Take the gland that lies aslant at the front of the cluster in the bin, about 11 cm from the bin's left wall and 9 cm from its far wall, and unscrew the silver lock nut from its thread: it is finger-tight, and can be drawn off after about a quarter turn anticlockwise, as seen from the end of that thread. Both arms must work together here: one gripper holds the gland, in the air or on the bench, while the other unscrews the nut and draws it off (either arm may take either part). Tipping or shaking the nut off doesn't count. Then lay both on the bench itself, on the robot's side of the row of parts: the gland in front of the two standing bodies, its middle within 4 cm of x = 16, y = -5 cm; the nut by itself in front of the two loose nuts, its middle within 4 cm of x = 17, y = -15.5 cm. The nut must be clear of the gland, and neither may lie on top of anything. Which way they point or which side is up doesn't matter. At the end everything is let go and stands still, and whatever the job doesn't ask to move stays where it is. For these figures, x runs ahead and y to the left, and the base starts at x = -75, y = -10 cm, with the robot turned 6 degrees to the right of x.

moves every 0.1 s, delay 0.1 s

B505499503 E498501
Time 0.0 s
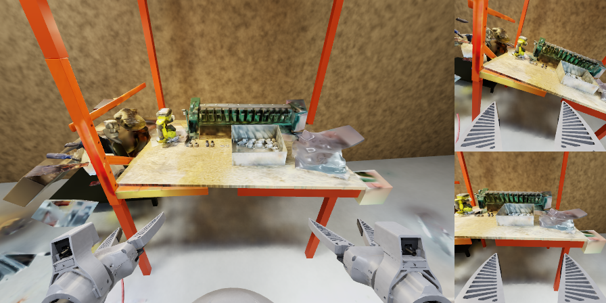C530 R569602337499537593600498502119e549558176 L440603339501541591594468514119e456558176 E500530

B510498503
B515497503
B519496503
B521496503
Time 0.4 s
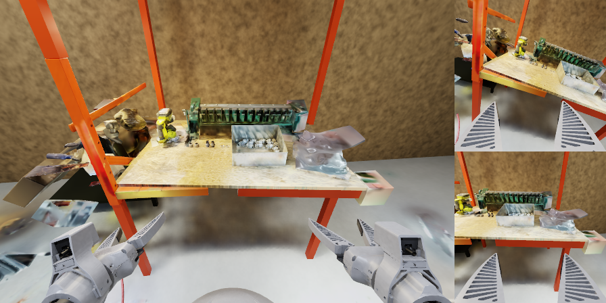C530 R569605334498537593600498503119e549561173 L440605335500541591594468514119e457561172 E500530

B521495503
B522495503
B522495503
B522495504
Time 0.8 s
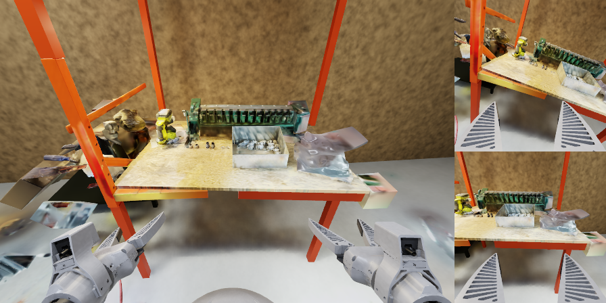C531 R571609332499537593600498502119e550565172 L442610334501541591594468514119e457566172 E500530

B522495504
B522495504
B522494503
B522494503
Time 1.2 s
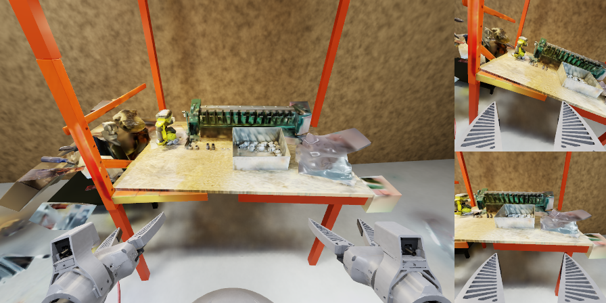C530 R572603337499537593600498502119e550559177 L443604340501541591594468513119e458559178 E500530

B522494503
B522495504
B522495504
B521495504
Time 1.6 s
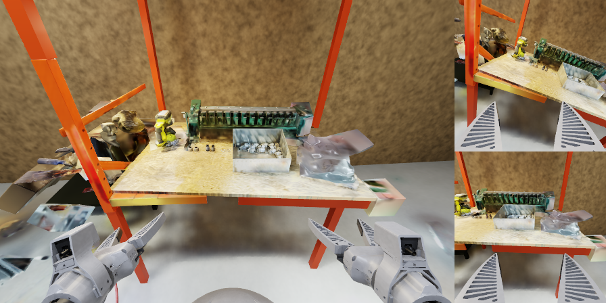C531 R569604332499537593600498502119e548560172 L440605334501541591594468514119e455560172 E500530

B521495503
B521495503
B522495503
B522495504
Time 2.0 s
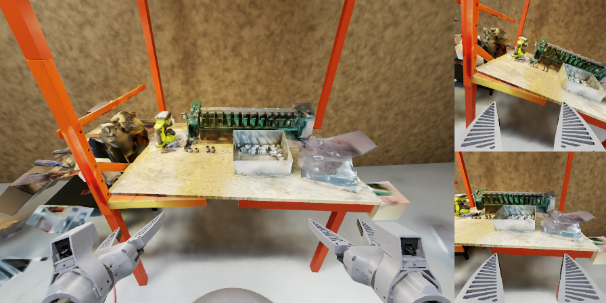C530 R569605335499537593600498501119e547561175 L440606338502541591594468513119e454561175 E500530

B522494504
B522494504
B522494503
B522494503
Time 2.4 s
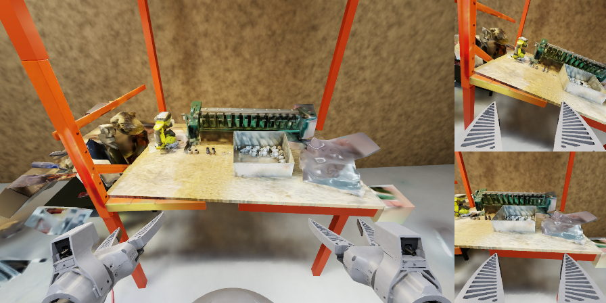C530 R568605335499537593600498502119e546561174 L439606338501541591594468513119e454561175 E500530

B522495503
B522495504
B522495504
B522495504
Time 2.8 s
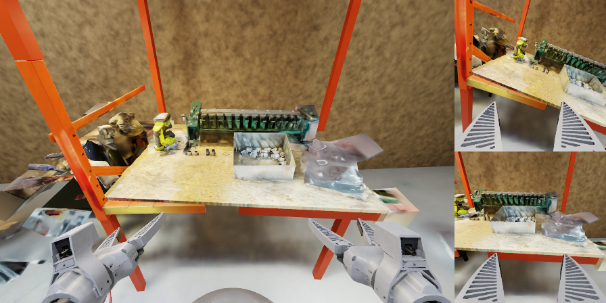C531 R569608333498537593600498503119e548564173 L439609335500541591594468514119e456564172 E500530

B522495503
B522495503
B522494503
B521494504
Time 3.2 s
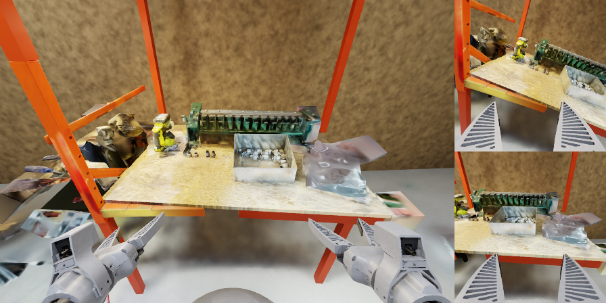C531 R569610330499537593600498501119e547566170 L440610333502541591594468513119e455566171 E500530

B521494504
B521495504
B522495503
B522495503
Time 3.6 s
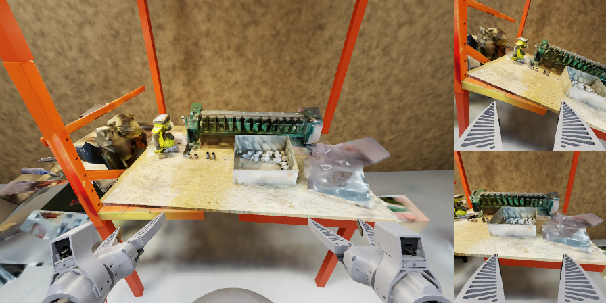C531 R570605329499537593600498502119e549561169 L441605332501541591594468513119e456561169 E500530

B522495503
B522494504
B522494504
B522494504
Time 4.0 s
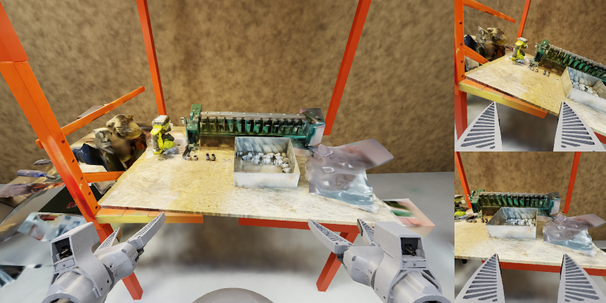C531 R570601336498537593600498503119e550558175 L440602337500541591594468514119e457558175 E500530

B522495504
B522495503
B522495503
B522495503
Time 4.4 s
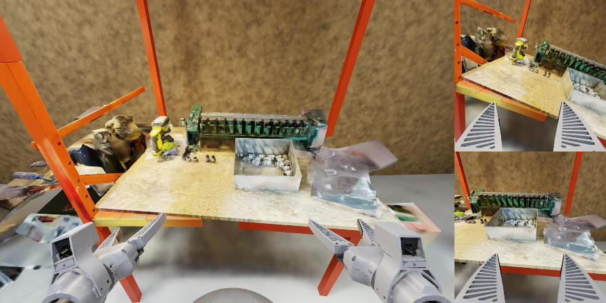C530 R567604332499537593600498502119e546561171 L438605334501541591594468513119e453561172 E500530

B522494504
B521494504
B521494504
B521495503
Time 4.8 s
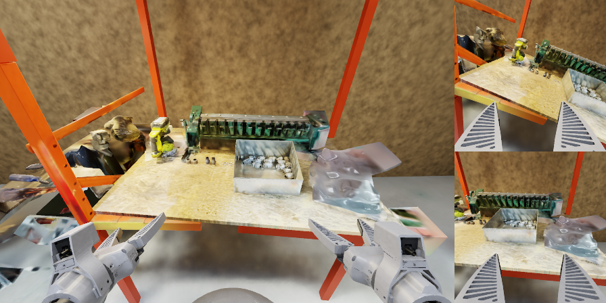C531 R567606337499537593600498502119e546562176 L438607339501541591594468514119e453562176 E500530

B522495503
B522495503
B522495503
B522494504
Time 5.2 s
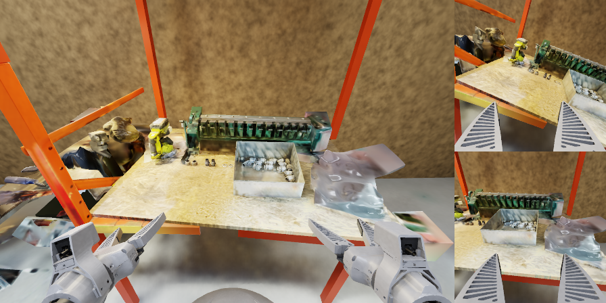C530 R570607335498537593600498503119e551563174 L441608336500541591594468514119e458563173 E500530

B522494504
B522494504
B522494503
B522495503
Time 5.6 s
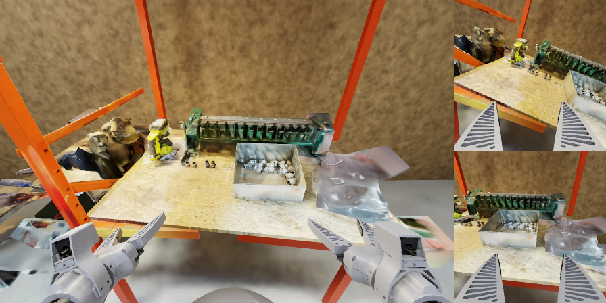C530 R571606334499537593600498502119e549562173 L441607336501541591594468513119e456562174 E500530

B521495503
B521495504
B521495504
B522495504
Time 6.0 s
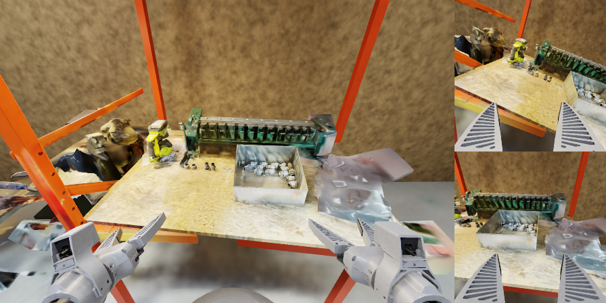C530 R570605332499537593600498502119e548562172 L440606335501541591594468513119e455562173 E500530

B522494504
B522494503
B522494503
B522494503
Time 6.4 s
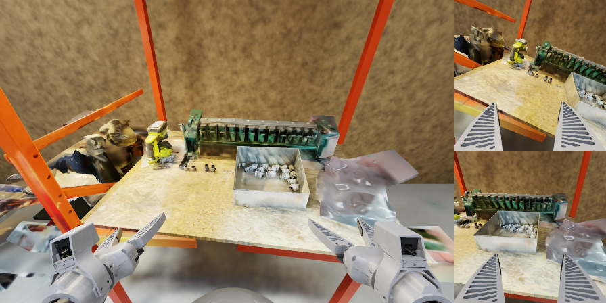C531 R569605333499537593600498502119e547562173 L440606336501541591594468513119e455562173 E500530

B522495504
B522495504
B522495504
B521495503
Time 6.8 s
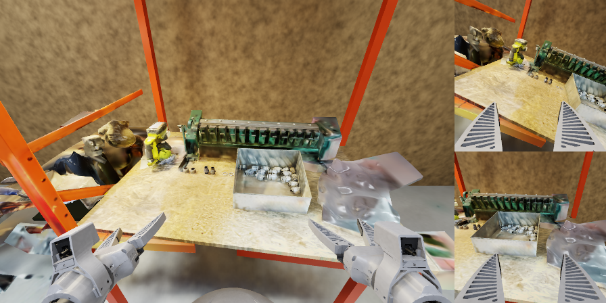C531 R569606336498537593600498502119e549562175 L440607337501541591594468514119e456563175 E500530

B521494503
B521494503
B522494504
B522494504
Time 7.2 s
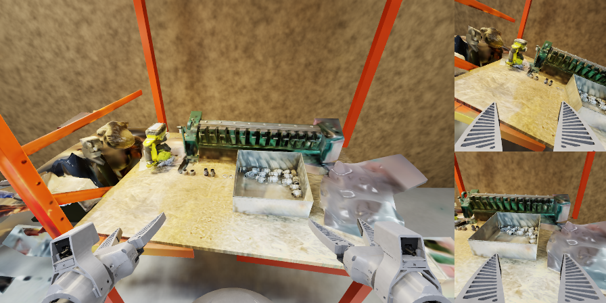C532 R569608332499537593600498502119e548564172 L440609334501541591594468513119e455564172 E500530

B522495504
B522495503
B522495503
B522495503
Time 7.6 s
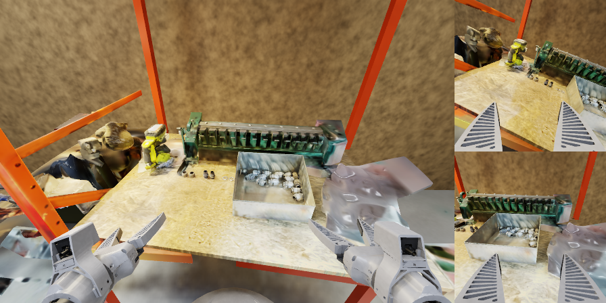C531 R570607332499537593600498502119e548563172 L440607335501541591594468513119e456563172 E500530

B522494504
B522494504
B521494504
B521494503
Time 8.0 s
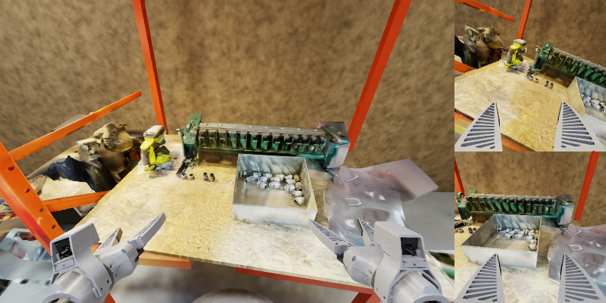C531 R568611334498537593600498502119e547568173 L439612335501541591594468514119e455568173 E500530

B521495503
B521495503
B522495504
B522495504
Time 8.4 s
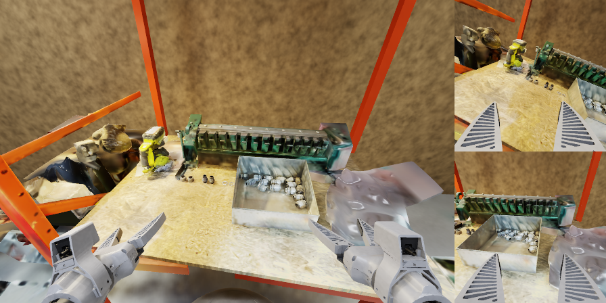C530 R570605335498537593600498503119e550561174 L441606336500541591594468514119e458561174 E500530

B522494504
B522494503
B522494503
B522494503
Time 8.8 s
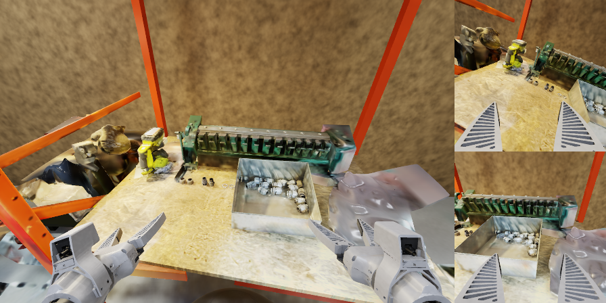C530 R572606332499537593600498502119e550563172 L442607335501541591594468513119e457563172 E500530

B522495503
B522495504
B517496503
B511496502
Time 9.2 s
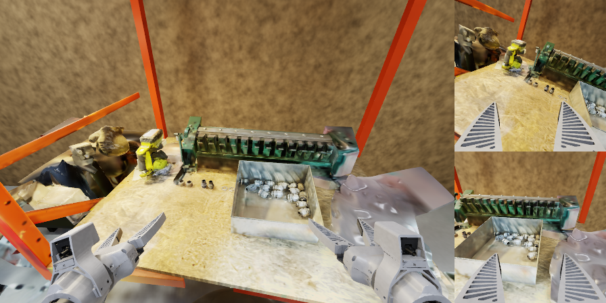C530 R570608333499537593600498502119e549564173 L441608335501541591594468513119e457564173 E500530

B507497501
hold
hold
hold
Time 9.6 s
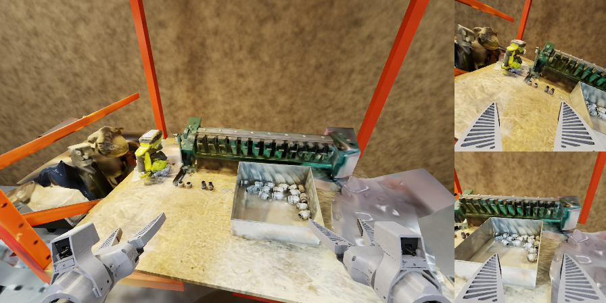C530 R569607335499537593600498502119e548564175 L440608337501541591594468513119e455564174 E500530

hold
R498502504499499499486 L501500502500502501492
R496503508497497499486 L503500505501503501492
R492505517495495498479 L508498510501507502488e467512504
R488506525494493497486 L510499514501510503492e455516507
R485506532493491496478 L513498518502513505487
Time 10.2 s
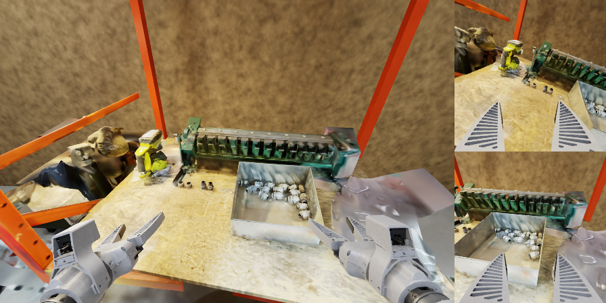C530 R567610338495543590600497507091e552574181 L440607339505540591595470508105e449567176 E500530

R484505535492490496486 L514498519503514505492
R487501531494491496494 L512498517502512504500
R488500532494491496486 L512498517502511504492e466517520
R487507534494490496486 L513497518502512505492e462516523
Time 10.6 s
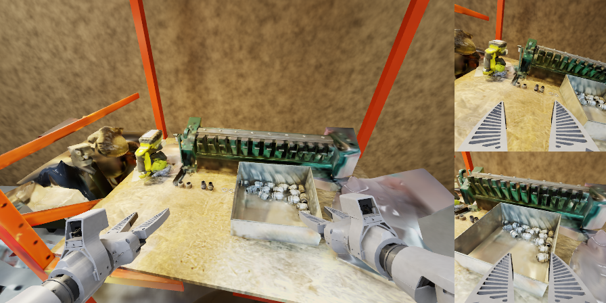C530 R562614349487554583598493520068e565596205 L444607346518539590597476491092e435575182 E500530

R493501525496494497494 L509499512501509503500
R492502520495495497500e573494551 L508499511501508503500
R491508525490494496487e596481578 L509499514502510504492
R491512534487491493486e606468600 L512498518502513505492
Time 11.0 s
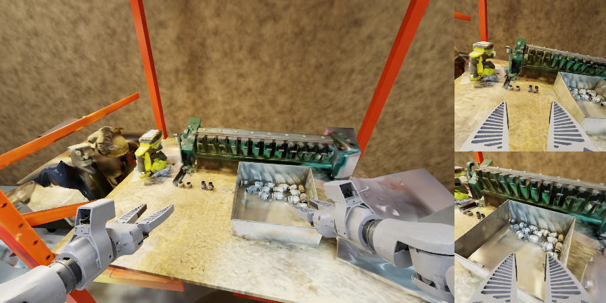C530 R556616357480558579595493529053e578602225 L447607351527538588596482479083e424579190 E500530

R494511540485489492493e598461610 L511498518502513505495
R498511546484488490500e589450620 L512498519502513505492
R503511552483488489500e575441623 L512498520502514505492
R513506551485491488500e557441607 L510498518502512505500
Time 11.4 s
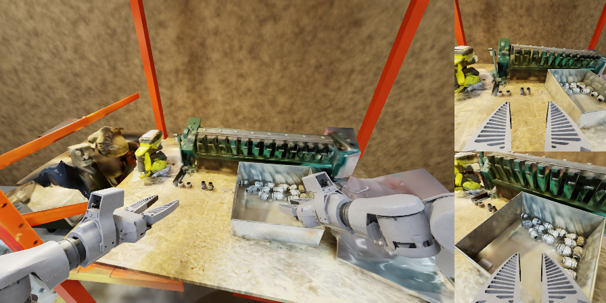C530 R546622363470568568590496544041e597596247 L452606358540538583592489461070e412582202 E500530

R520501554488492488500e537441594 L510497519502513506492
R513498553491492491500e518447576 L512497522502516506492
R506493538496494495500 L508497518502512505500
R503494536496494495494 L508495520503512506492
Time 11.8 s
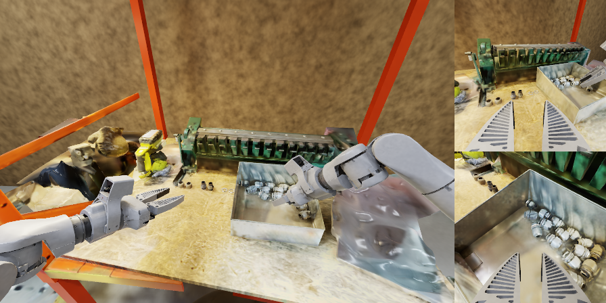C530 R546628378471582549582495557041e610578280 L456606365552540575583496445059e400582217 E500530

R493510529490490495494 L513496523504516507492
R492505536491489495500 L512494529505518508487
R493496539494491496500 L510493528504517508492
R492493528496494498500 L504493520503511506500
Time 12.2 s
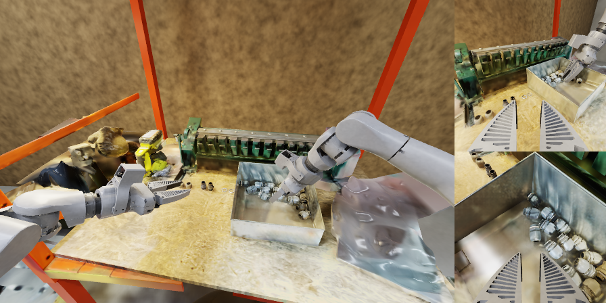C530 R545636386472591531572499569035e607566297 L463606373564543564569504428045e391578233 E500530

R493493522498496499500e492472524 L502493518503509505500
R494500517497496499500e493474519 L506496516503510504500
R495496518498496499500 L504494517503509505500
R496493516 L502494513503506503500
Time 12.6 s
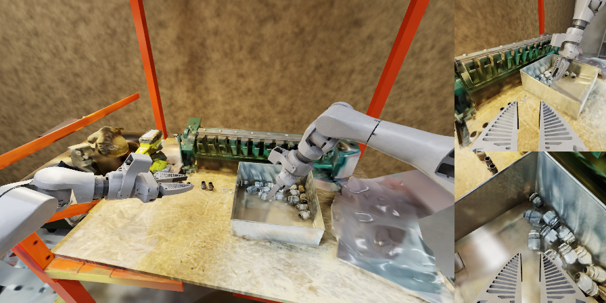C530 R543637392472593523567502574035e603557306 L466606379570545555558510419042e387574247 E500530

R496497509500498500500 L501495510502505503500
R498501505499499500500e497488507 L502498508502505502500
R499500505499499500500e498487507 L502496509502505502500
R499495509 L502497507501504502500
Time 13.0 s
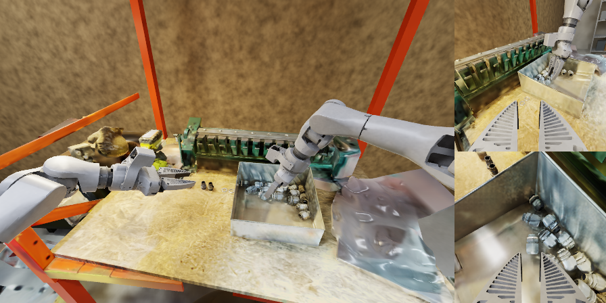C530 R542638394472594520565503576035e601553310 L467605382573546551551513415042e385571255 E500530

R498497507500499500500 L501496507502503502500
R499501503 L500498504502502501500
R499500503 L501499503501503501500
Re502491502 L502500504500503502500
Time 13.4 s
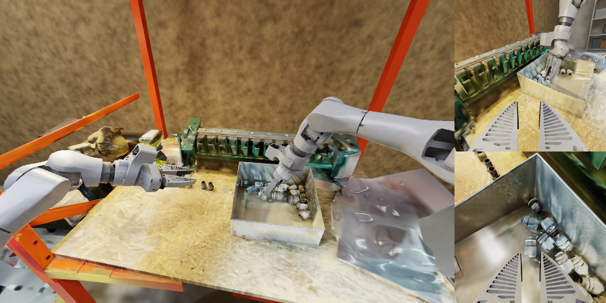C530 R542637395472594520565503576035e600551311 L468605384574547548547515413042e385570259 E500530

Re502489502 L501497506501503502500
R501494506 L500497503
R501496504 L499498501
R501501499
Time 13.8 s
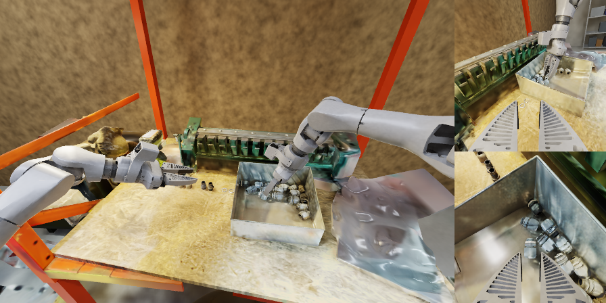C530 R542636396472594520564503576035e600549312 L468604385575548546545515412042e385569262 E500530

R501502498
R500502498
hold
hold
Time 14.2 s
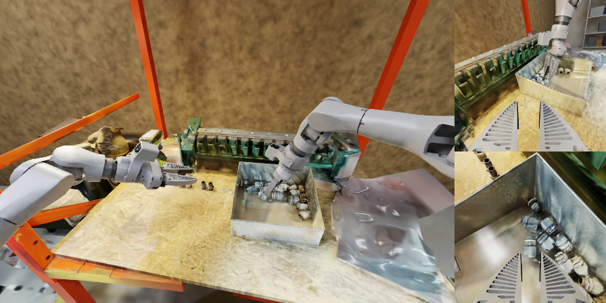C530 R542637396472594520565503576035e600548311 L468604385575548546544516412042e385569262 E500530

hold
hold
hold
R499503500
R498506501
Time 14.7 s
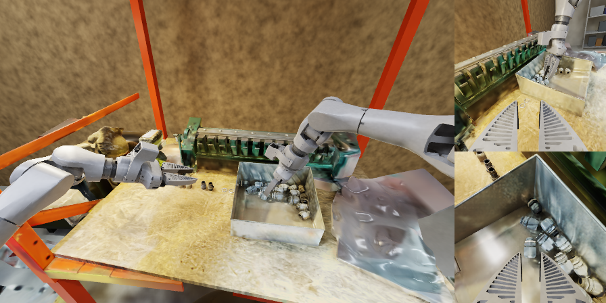C530 R542637396472594520565503576035e600548312 L468604385575548546544516412042e385569262 E500530

R497511500
R496516500499501499500
R496518500
R495516499e495501502
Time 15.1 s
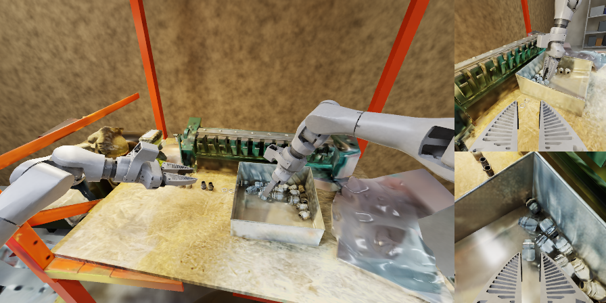C530 R541640397473594521565502576035e599549312 L468604385575548546544516412042e385569262 E500530

R497511499e499498501
R497503504
R497504504
R497507501
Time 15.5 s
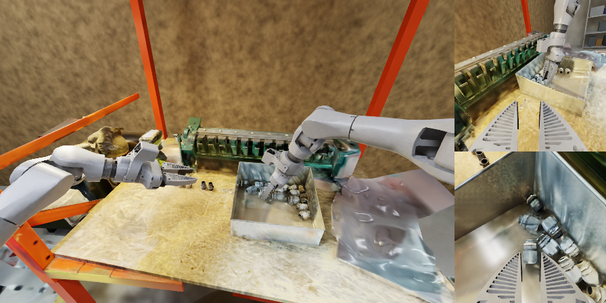C530 R540644397473594520566503575035e597550313 L468604385575548546544516412042e385569262 E500530

R498507500
R499507499
R499507499
R499508499
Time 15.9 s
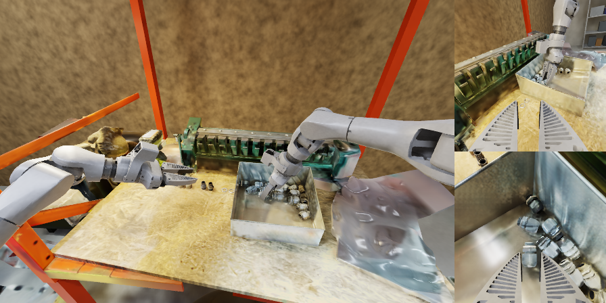C530 R539645398473594520566503575035e596550313 L468604385575548546544516412042e385569262 E500530

R499508499
R499506498
R500504498e501497500
R500503498e501497500
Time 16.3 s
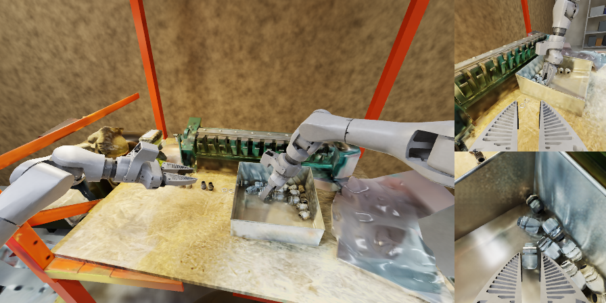C530 R539647398473594520566503575035e596551313 L468604385575548546544516412042e385569262 E500530

R499498502
hold
hold
R501502499
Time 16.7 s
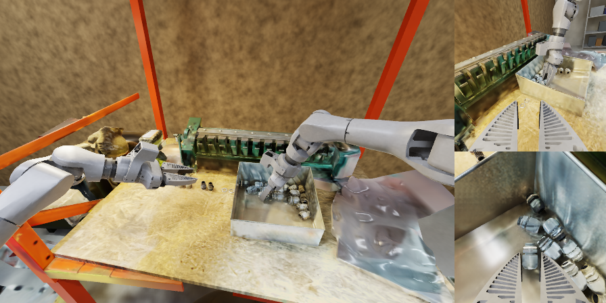C530 R539647398473594520566503576035e596550313 L468604385575548546544516412042e385569262 E500530

R501502499
hold
hold
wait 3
R500500500500500500465
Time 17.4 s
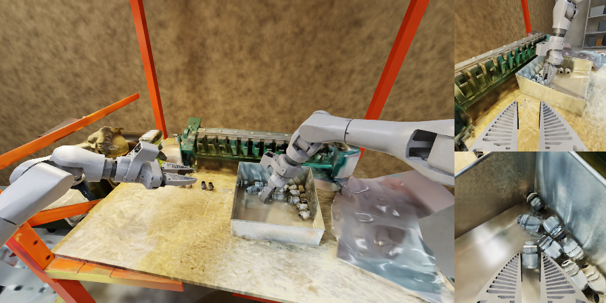C530 R539647398473594520565503576035e596550313 L468604385575548546544516412042e385569262 E500530

R500500500500500500465
R500500500500500500473
R500500500500500500473
R500500500500500500473
R500496499 L500501500
R501492499 L500501500500502501500
R500482498501499501490 L501501500501505502500
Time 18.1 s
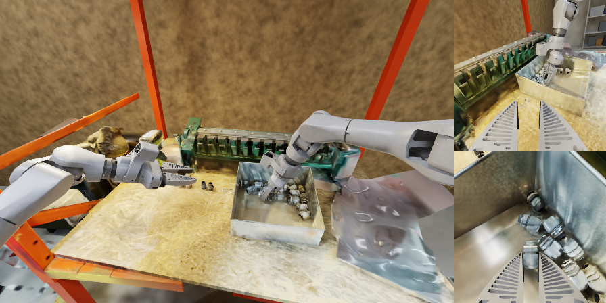C530 R539647398473594520565503576028e596550313 L468604385575548546544516411042e385568262 E500530

R499473498 L501498502502506502500
R498465498503497503490 L501498502502507503500
R497461498504496503490 L501499502502508503500e496483517
R498467498504497503490 L500497503502506503500e495481515
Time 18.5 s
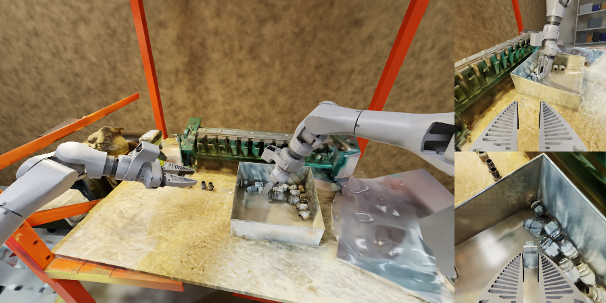C530 R539638396471593521563502578028e601546312 L469606384577550539535518408042e385566266 E500530

R495467497504496504490 L498495503502505503500
R493464496504495505490 L500497501501507503500
R492460499506494505490 L501498502501507503500
R489462498508493506490 L500495504502507503500e499484517
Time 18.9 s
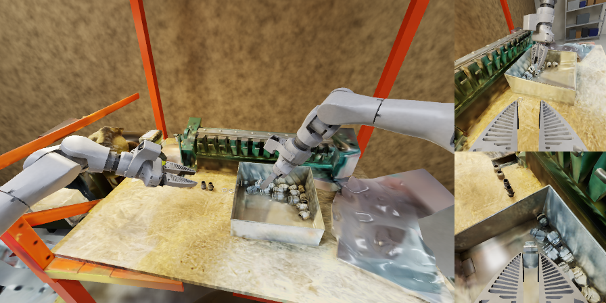C530 R536625394464590523557502582028e607542308 L469606384578553533526520406042e384561272 E500530

R484464496508492507490 L502496502502508503500e499482518
R487473497506494506490 L498493504503506502500
R482478495508492507490 L500494504503507502500
R474480492510489509490 L501499501502509503500e503486520
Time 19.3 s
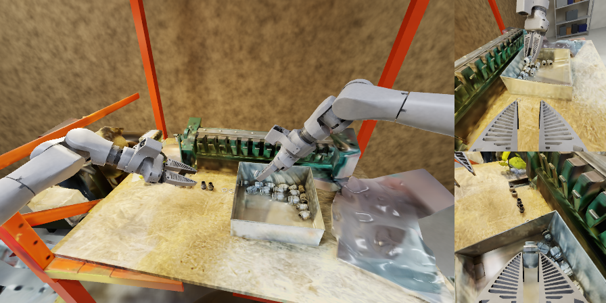C530 R530614393454584528549498587028e613540303 L470606384579556526516523404042e385557278 E500530

R482488492506493506490 L502496503502506502500e500483516
R480497492506494506490 L498490506503505502500
R470499490508491508490 L500495503502507503500
R475502490506492507490 L501497503501506502500
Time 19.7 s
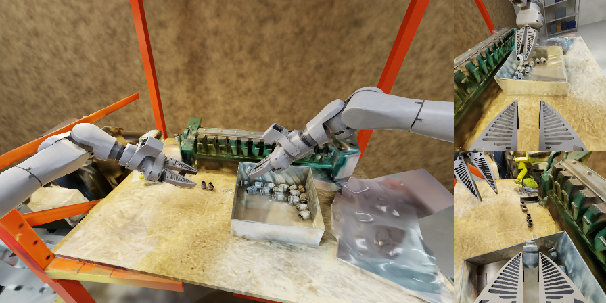C530 R521609390442576531538492592028e617542298 L470607384579558519505525403042e386553284 E500530

R475505489506492506490 L503496503502506502500e504485517
R470506488508491507490 L503498501502508503500e504482519
R474506488506493506490e500520492 L498490506503506502500
R474508490505493506490e497522495 L501492506502505502500
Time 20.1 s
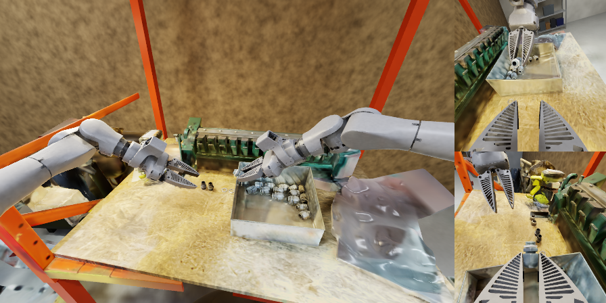C530 R510610387432567531528485595028e618547295 L471608383578561512495526404042e388549290 E500530

R468513488505492507490 L505500502501506502500
R472512490504493506490 L504498502502505502500
R473512493504494505490 L505495504502504501500
R472512495505494505490 L508501502501503501500
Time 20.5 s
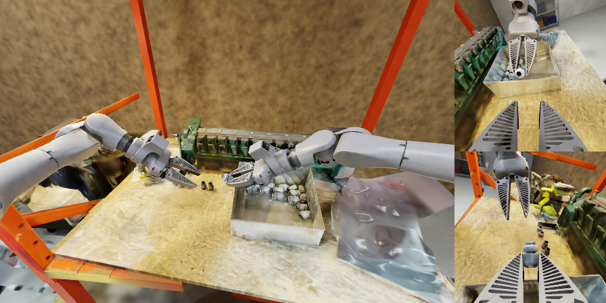C530 R500613384424559528520480596028e616554294 L472609384577564508488527404042e390546295 E500530

R474512494504495505490 L508500503
R479510495503496504490 L509503502e503491508
R483509496502497503490 L510507501e503489508
R486508497502497502490 L506498505502501500500
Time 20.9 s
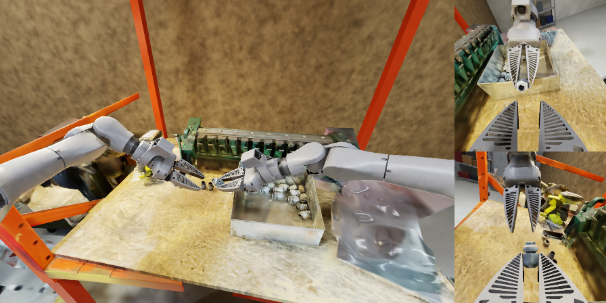C530 R491617383419552526515475596028e613559295 L476612383576564506485526405042e392544298 E500530

R489507498502498502490 L506498504
R491505499 L507502501
R493504499 L507504501
R495503499501499501490 L506504500e502491505
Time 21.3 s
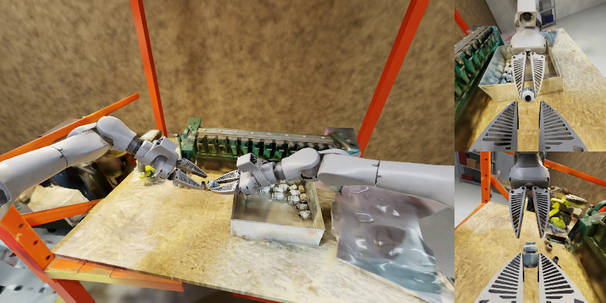C530 R486619383417550525513473595028e611562296 L478612385577564507485528405042e392543299 E500530

R496504499e496508498 L506504500e502489505
R497504499 L502494505
R498503498 L503496503
R500502499 L504501501
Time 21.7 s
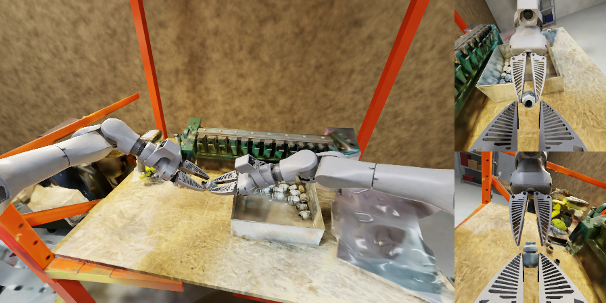C530 R485620382416549525513473595028e609564296 L480614384576564506485528405042e393541301 E500530

L504501501
L503500500e501494503
Le500493503
L499494503
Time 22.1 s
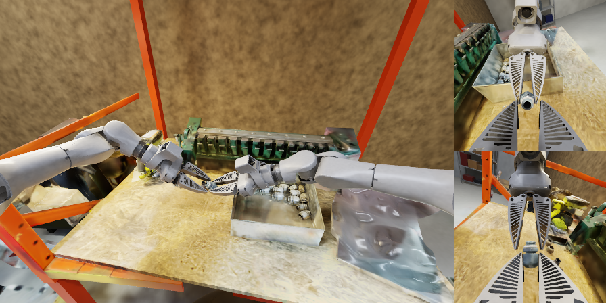C530 R485620382417549525513473595028e609564296 L481615384576564506484527405042e393540301 E500530

L500495502
L500498501
hold
hold
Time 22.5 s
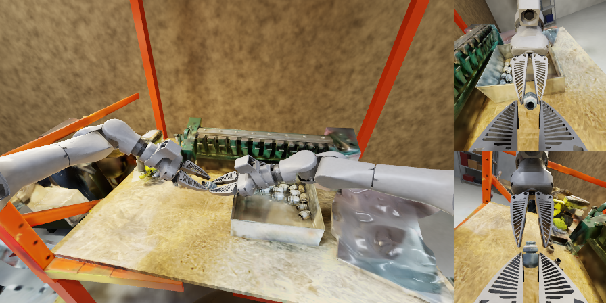C530 R485620382417549525513473595028e609564296 L480614385576564507485528405042e393539301 E500530

hold
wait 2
L502500498500500500495
L502499497500500500495
L502500498500499500495
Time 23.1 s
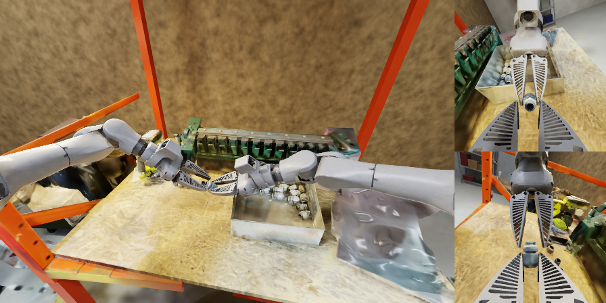C530 R485620382417549525513473595028e609564296 L481614384577564506484528405039e393539301 E500530

L500501498
L499502498
L498503500e500495501
L499503501499499500495e500496502
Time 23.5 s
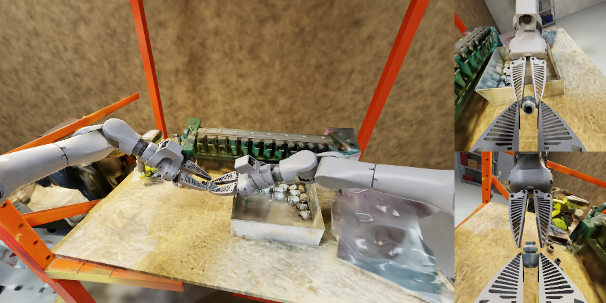C530 R485620382417549525513473595028e609564296 L482614383577564506484528405036e392539300 E500530

L498497503501499500495
L498498502501500500493
L498504499499500501493
L499503500500500500493
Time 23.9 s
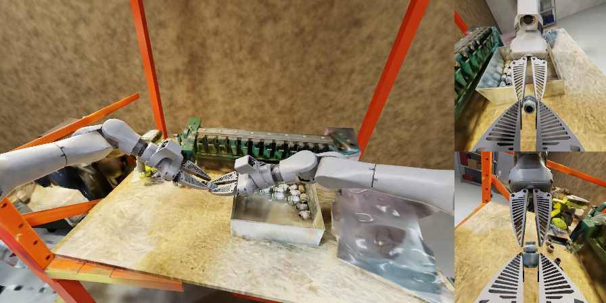C530 R485620382417549525513473595028e609564295 L481613384577564507485528405028e392538301 E500530

L500501500500500500493
L500501500500500500495
L500500499500500500495
L500500499500500500507
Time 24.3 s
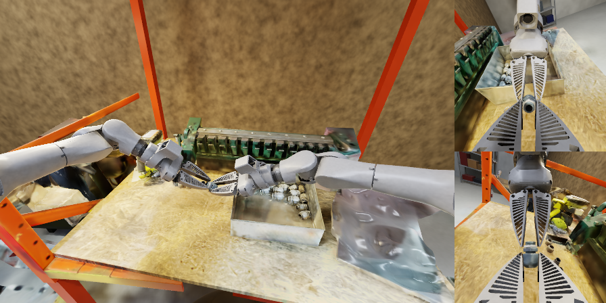C530 R485620382417549525513473595028e609564295 L481614384577564507485528405026e392538301 E500530

hold
hold
hold
L500501500500500500514
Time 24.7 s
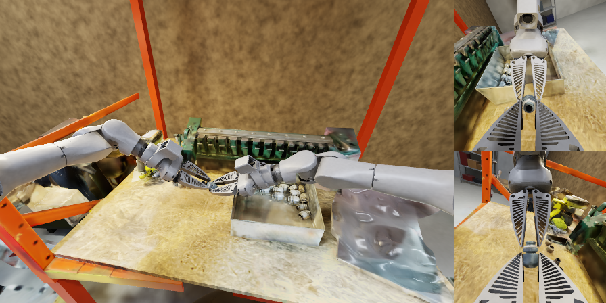C530 R485620382417549525513473595028e609564295 L481613384577564507485529405026e392538301 E500530

L500501500500500500510
L500500500500500500505
hold
hold
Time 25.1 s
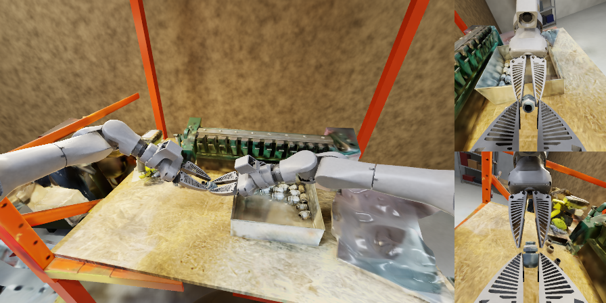C530 R485620382417549525513473595028e609564295 L481614384577564507485528405035e392538301 E500530

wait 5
L500500500500500500495
L500500500500500500495
L500500500500500500493
L500500500500500500493
L500500500500500500493
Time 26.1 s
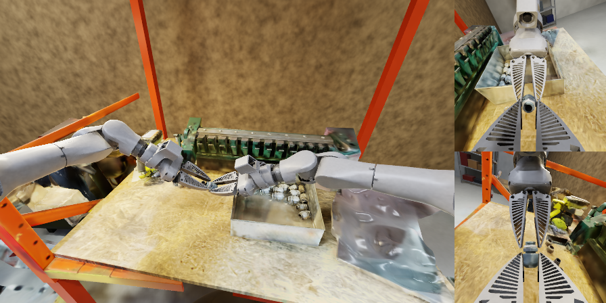C530 R485620382417549525513473595028e609564295 L481614384577564507485528405027e392538301 E500530

L500500500500500500493
L500500500500500500495
L500500500500500500495
L500500500500500500507
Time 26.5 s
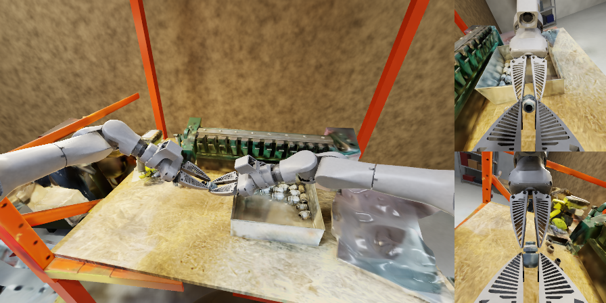C530 R485620382417549525513473595028e609564295 L481614384577564507485528405026e392538301 E500530

hold
hold
hold
L500500500487490499500
L500500500475480498500
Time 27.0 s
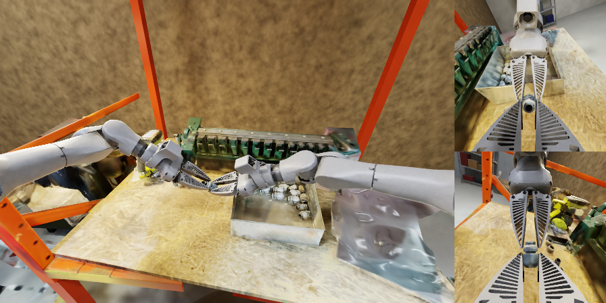C530 R485620382417549525513473595028e609564295 L481614384577564507488525404026e392537301 E500530

L500500499464472498500
L500500499458468497500
L499499499455465497500
L499500499454465497500
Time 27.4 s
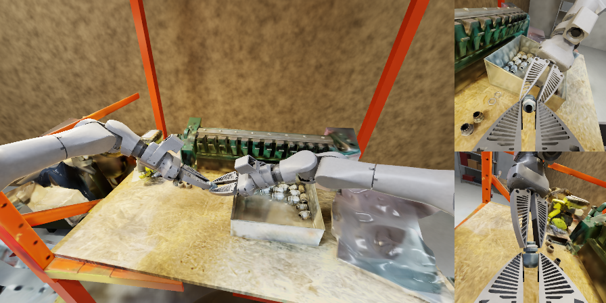C530 R485620382417549525513473595028e609564295 L481614384577564505527476407026e392535301 E500530

L499499498454466497500
L499499498455466497500
L500500497456467498500
R500502498 L501502495455468497500
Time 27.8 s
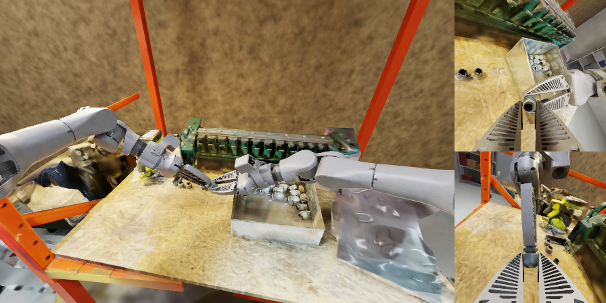C530 R485619383417549526513472595028e609564296 L480613385578563504559430461026e397533306 E500530

R500502498 L499501495470479498500
R499498499 L495493498482487499500e510481511
R498496500 L490488498491494500500e504481506
R498496502 L487484500
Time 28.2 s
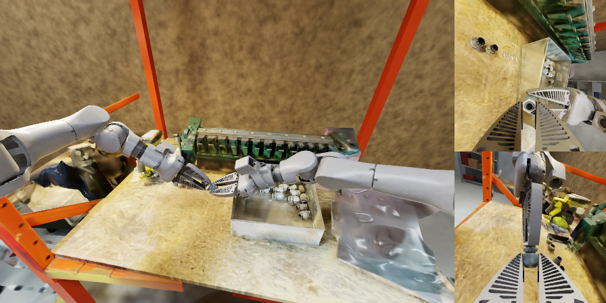C530 R485621382417550525512473596028e609564295 L480615383578562502562422499026e401530311 E500530

R500498502 L485484500
L482486499
L487487501
L495491503
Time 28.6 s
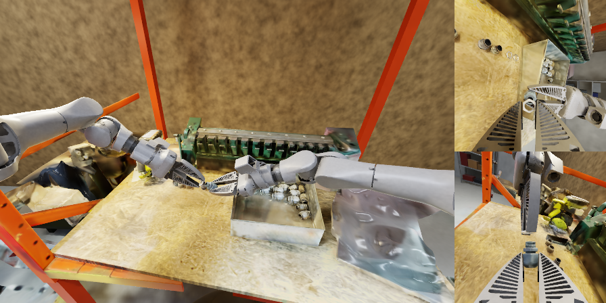C530 R485620382417549525513473595028e609564296 L474610383578563502563422499026e401524311 E500530

L498498499
L499500498
L499501498
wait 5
R499502501499501499490 L496498500500500501500
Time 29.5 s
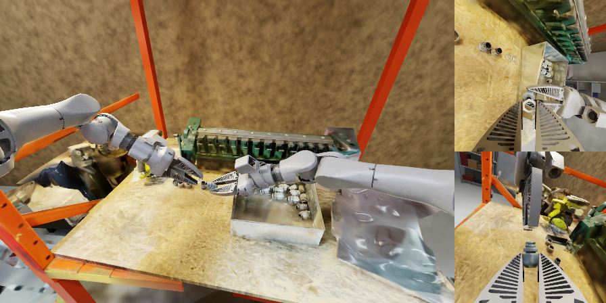C530 R485620382417549525513473595028e609564296 L473609383578563502563422499026e401523311 E500530

R498504502498502498490 L493496500501500503500
R495508504495505495490 L488494503503501506500
R493511504494507493490 L484496504505502509500
R491514506492509491490 L479503506507503513500e497478495
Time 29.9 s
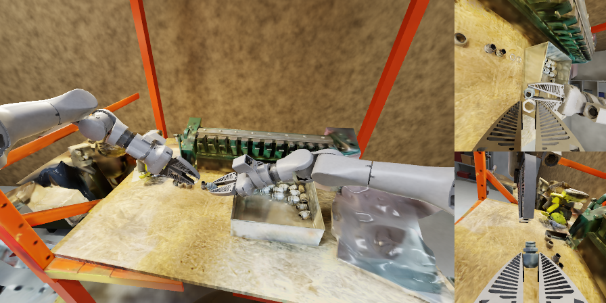C530 R485623384420554527517477596028e607563298 L470608383574567502568426497026e400520310 E500530

R491517507490511490490 L477507508508503515500e498477495
R489516507490511490490 L479502517510504515500
R489517507490511490490 L480509516510504515500
R490518508490511489490 L480517513509504516500
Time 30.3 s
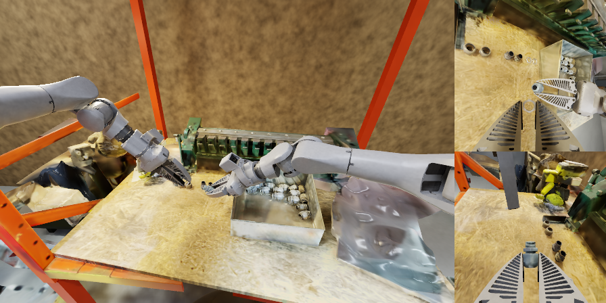C530 R482629387433568530530487595028e599562306 L460613385558581506581443486026e399513308 E500530

R489518507490511489490 L479518512508503517500
R488517507490511489490 L479518512508503517500
R489518507490511489490 L482516512508504515500
R492510503494506493490e462501510 L490509509506502509500e501492499
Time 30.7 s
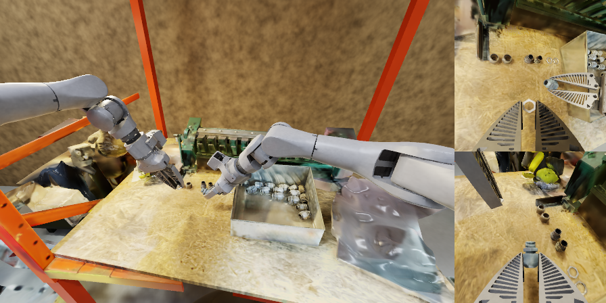C530 R479636391449581529545496589028e582561315 L451621389537592512591466476026e398511307 E500530

R491510502494506494490 L492507507505502507500e502491499
R494517504492508492490 L491502512506502508500
R492514499494506494490 L493502510504501506500
R492508501497504496490 L497502506503501503500
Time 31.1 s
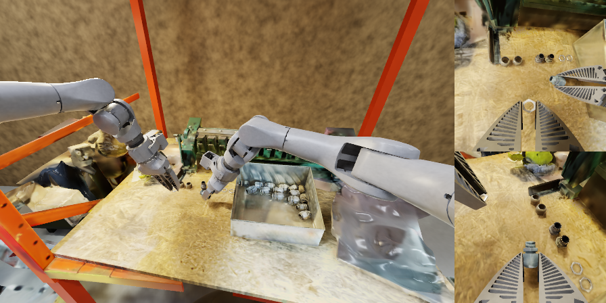C530 R476641393460588526554499584028e566561318 L446625390527595517594478472026e398509306 E500530

R496510501496503496490e478491504 L498502505502501503500
R496510500496503496490e479489504 L497502504502500503500
R495502503 L499501504
R496502503 L502500503
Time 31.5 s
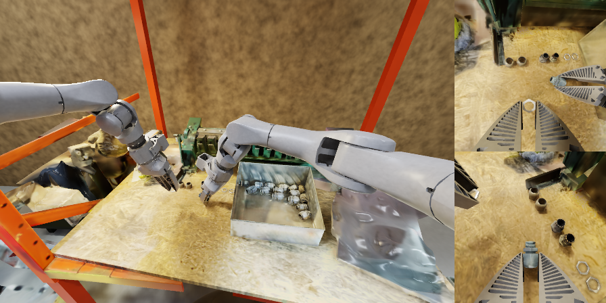C530 R474644394465591523558501582028e557558320 L445626391523596519594484470026e398509307 E500530

R498505501 L501499503
R499506501500501499490 L501499502
R499506500 L501499502e503494501
R499505499 L501500502e503493501
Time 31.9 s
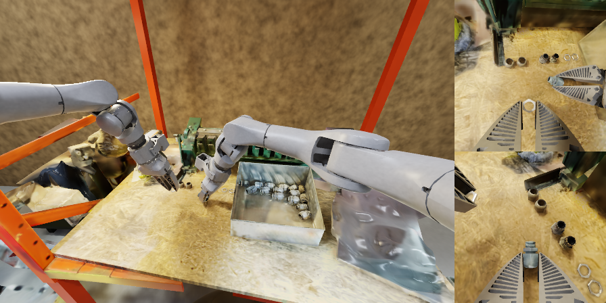C530 R473645395466591524559501581028e555557320 L444627391522596519594484471026e398509306 E500530

R500506498e498495502 L504494505
R500507499e499495502 L502499501
R501501504 L500502498
L500502498
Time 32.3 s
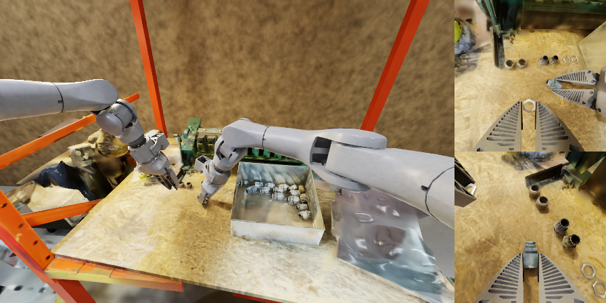C530 R473648394466591524559501581028e554557320 L445626392523595520594483471026e399508307 E500530

hold
hold
hold
hold
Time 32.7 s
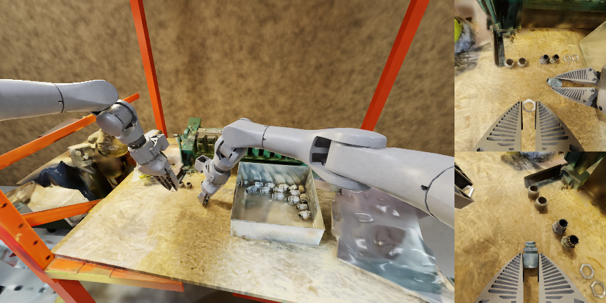C530 R473648394467591524559500581028e554557320 L445626392523595520594484471026e399508307 E500530

R500499499499500500517
R500499499499500500517
R502494498500500499516
R505489496
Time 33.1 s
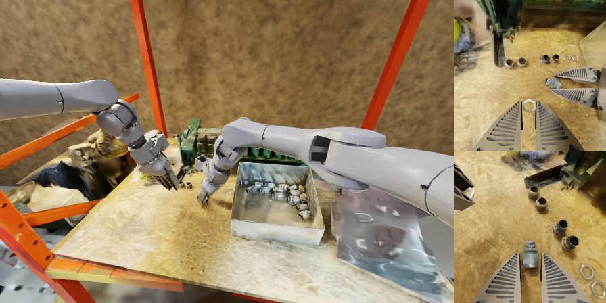C530 R473647394467591523559501581041e555556320 L445626392523595520594484471026e399508307 E500530

R509477495
R514469494
R512479497e521488505
R515480498500500501500e526488505 L505501501
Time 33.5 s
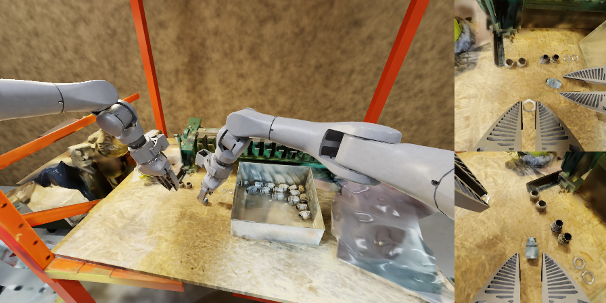C530 R476639391467592523559501581042e560554321 L445626392523595520594483471026e399508307 E500530

R519471500501500503500 L510501502
R522467499501501503500 L510502503
R526470498501501503500 L517504504
R527471498501500503500e537482499 L524505505
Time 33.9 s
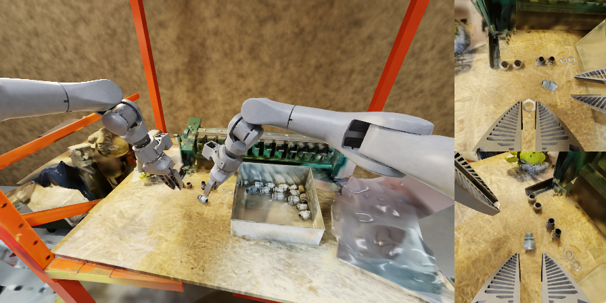C530 R482629389463590523559503581042e571550322 L450626393523595520594483471026e401508308 E500530

R529472499500500503500e538478498 L529506505
R519477504 L518504504
R518478503501501503500 L520504504
R521476498500500504500 L527505506
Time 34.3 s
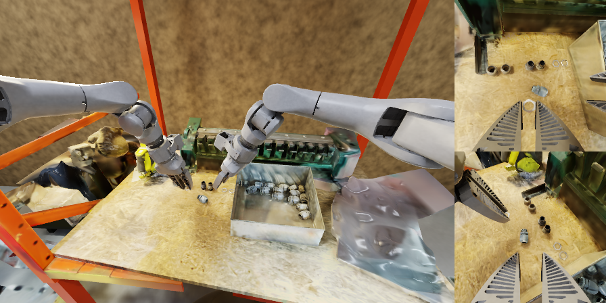C530 R491620388460589523558505581042e583544321 L459627395523595520594483471026e406508313 E500530

R527471499500500504500e533481491 L534506507
R520480501e524481494 L522505504
R518477503502501503500 L522505504
R520472500501500504500 L527505506
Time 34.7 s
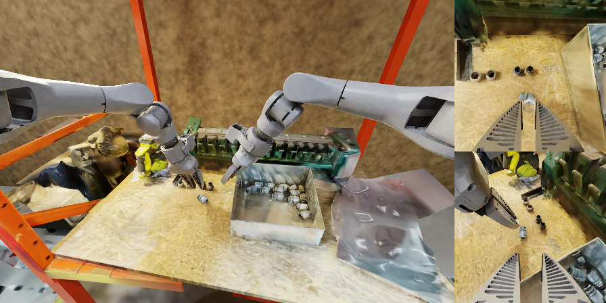C530 R499611387456587523558508581042e593539318 L470628397523595520594483471026e412509317 E500530

R526470499500501504500 L534505507
R520479502 L522504504
R519481501501500502500e519486489 L523509503e514511508
R519477498501500504500e522484487 L528514505e518515510
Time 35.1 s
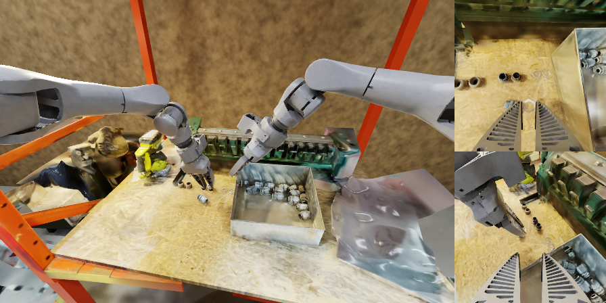C530 R506603386452585523558511581042e601535315 L481629399523595520594483471026e419510321 E500530

R520476503502501503500 L527517501
R515483502 L521522499
R511490501500500501500 L517524500
R509491501 L514524500
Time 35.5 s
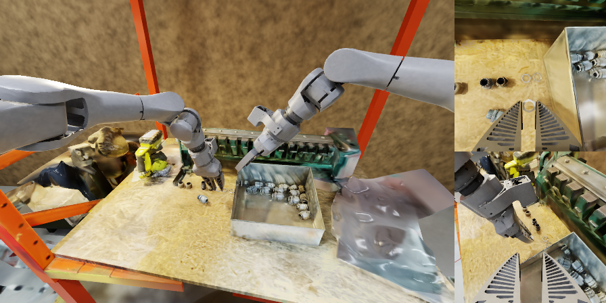C530 R512596385449583523557512581042e607531311 L490635400523595520594483471026e426515324 E500530

R506494502 L508516499
R503496502e505491497 L505514499
R502498502e504490497 L503515500
R499494502 L502515500
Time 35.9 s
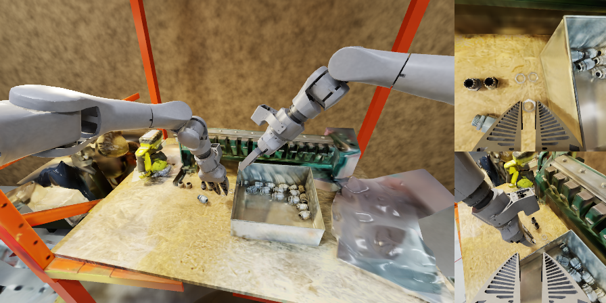C530 R514595385449583523558513581042e608529310 L494641400523595520594483471026e429519325 E500530

R499495501 L501513499
L501511500
L500509500
L499507500
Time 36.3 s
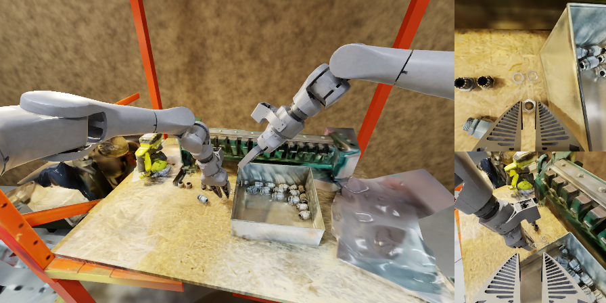C530 R514593385449583524558512581042e608527309 L496645400523595519594483471026e431521326 E500530

L498507500
Re503493498 L498508500
Re503492498 L498508500
R498494503 L498507500
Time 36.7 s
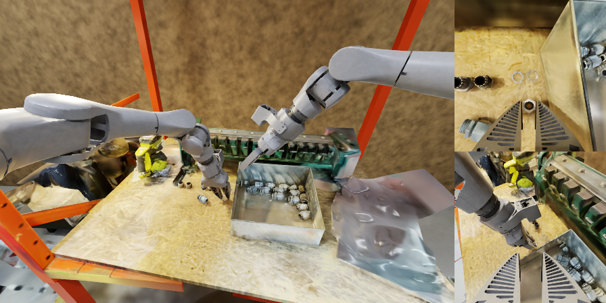C530 R514595385449583523558512581042e609527309 L496647400523595519594483471026e432522326 E500530

L498505500
L498504500e498506500
L498503500
L495505498
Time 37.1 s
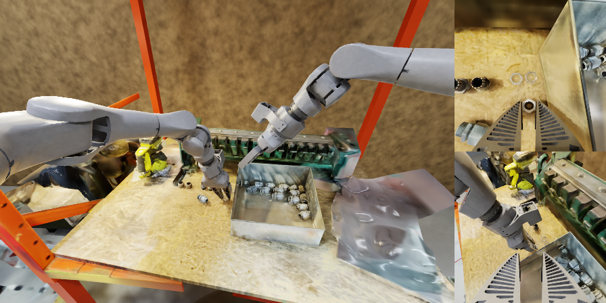C530 R514594385449583524557512581042e609526309 L497647401524595520594483471026e432523326 E500530

L494504498
L495503499
L497502498
L498501499
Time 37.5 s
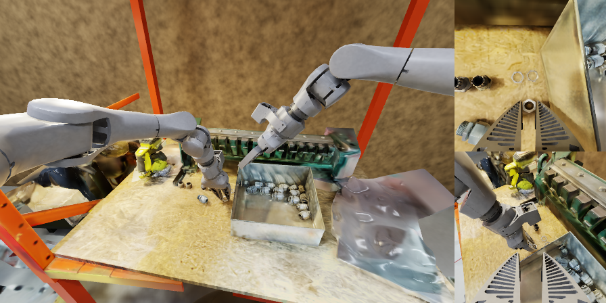C530 R514594385449583524557512581042e609525309 L496648400523595520594483471026e432524326 E500530

hold
hold
hold
L500499500500500500518
L500499500500500500518
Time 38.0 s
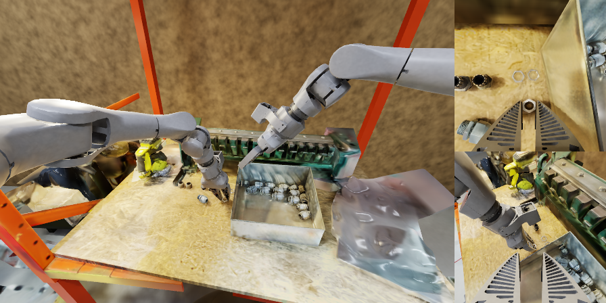C530 R514594385449583524557512581042e609525309 L496648400523595520594483471029e431523326 E500530

L497490498500500500512
L494482496
L490464493
L486453491
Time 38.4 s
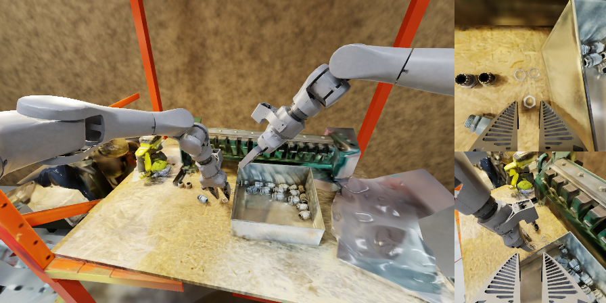C530 R514594385449583524557512581042e609525309 L494644398523596519594484471042e428521325 E500530

L488458494
L490468497e482489491
L496483499e490497495
L498496498
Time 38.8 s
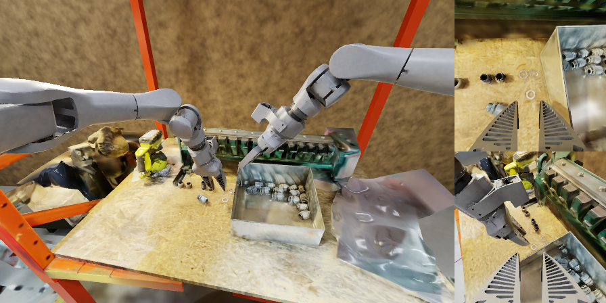C530 R514594385449583524557512581042e609525309 L490629396523595520594484470042e420515322 E500530

L501502497
L501501498
L501500498
L501500498
hold
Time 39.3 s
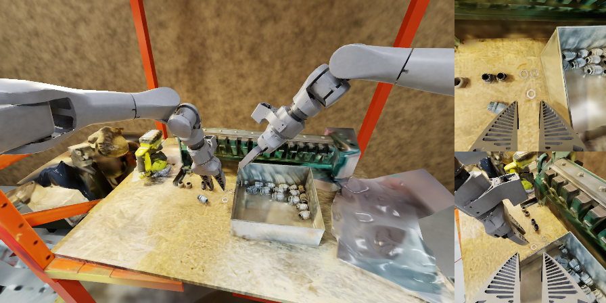C530 R514594385449583524557512581042e609525309 L489629396523595520594484471042e419515322 E500530

hold
hold
hold
hold
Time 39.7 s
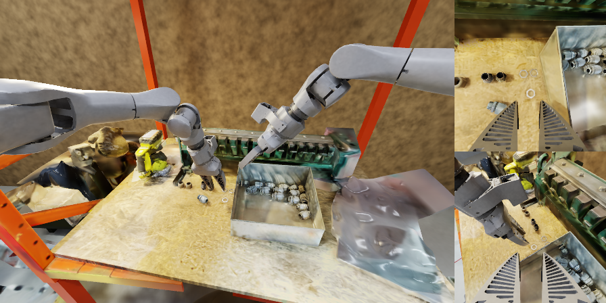C530 R514594385449583524557512581042e609525309 L490629396523595520594483471042e419515322 E500530

hold
hold
hold
hold
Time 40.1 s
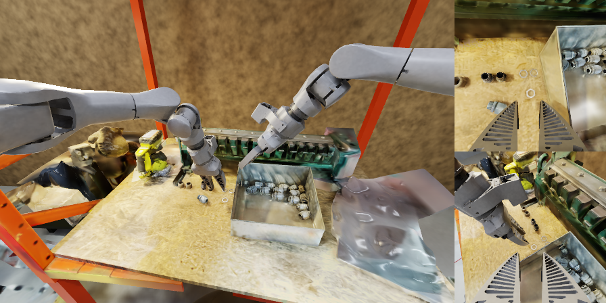C530 R514594385449583524557512581042e609525309 L490629396523595520594483471042e419515322 E500530

hold
hold
hold
hold
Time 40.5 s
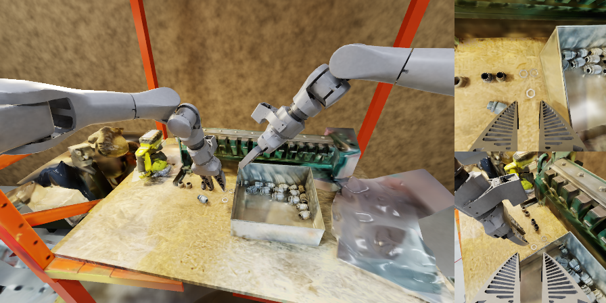C530 R514594385449583524557512581042e609525309 L490629396523595520594483471042e419515322 E500530

done
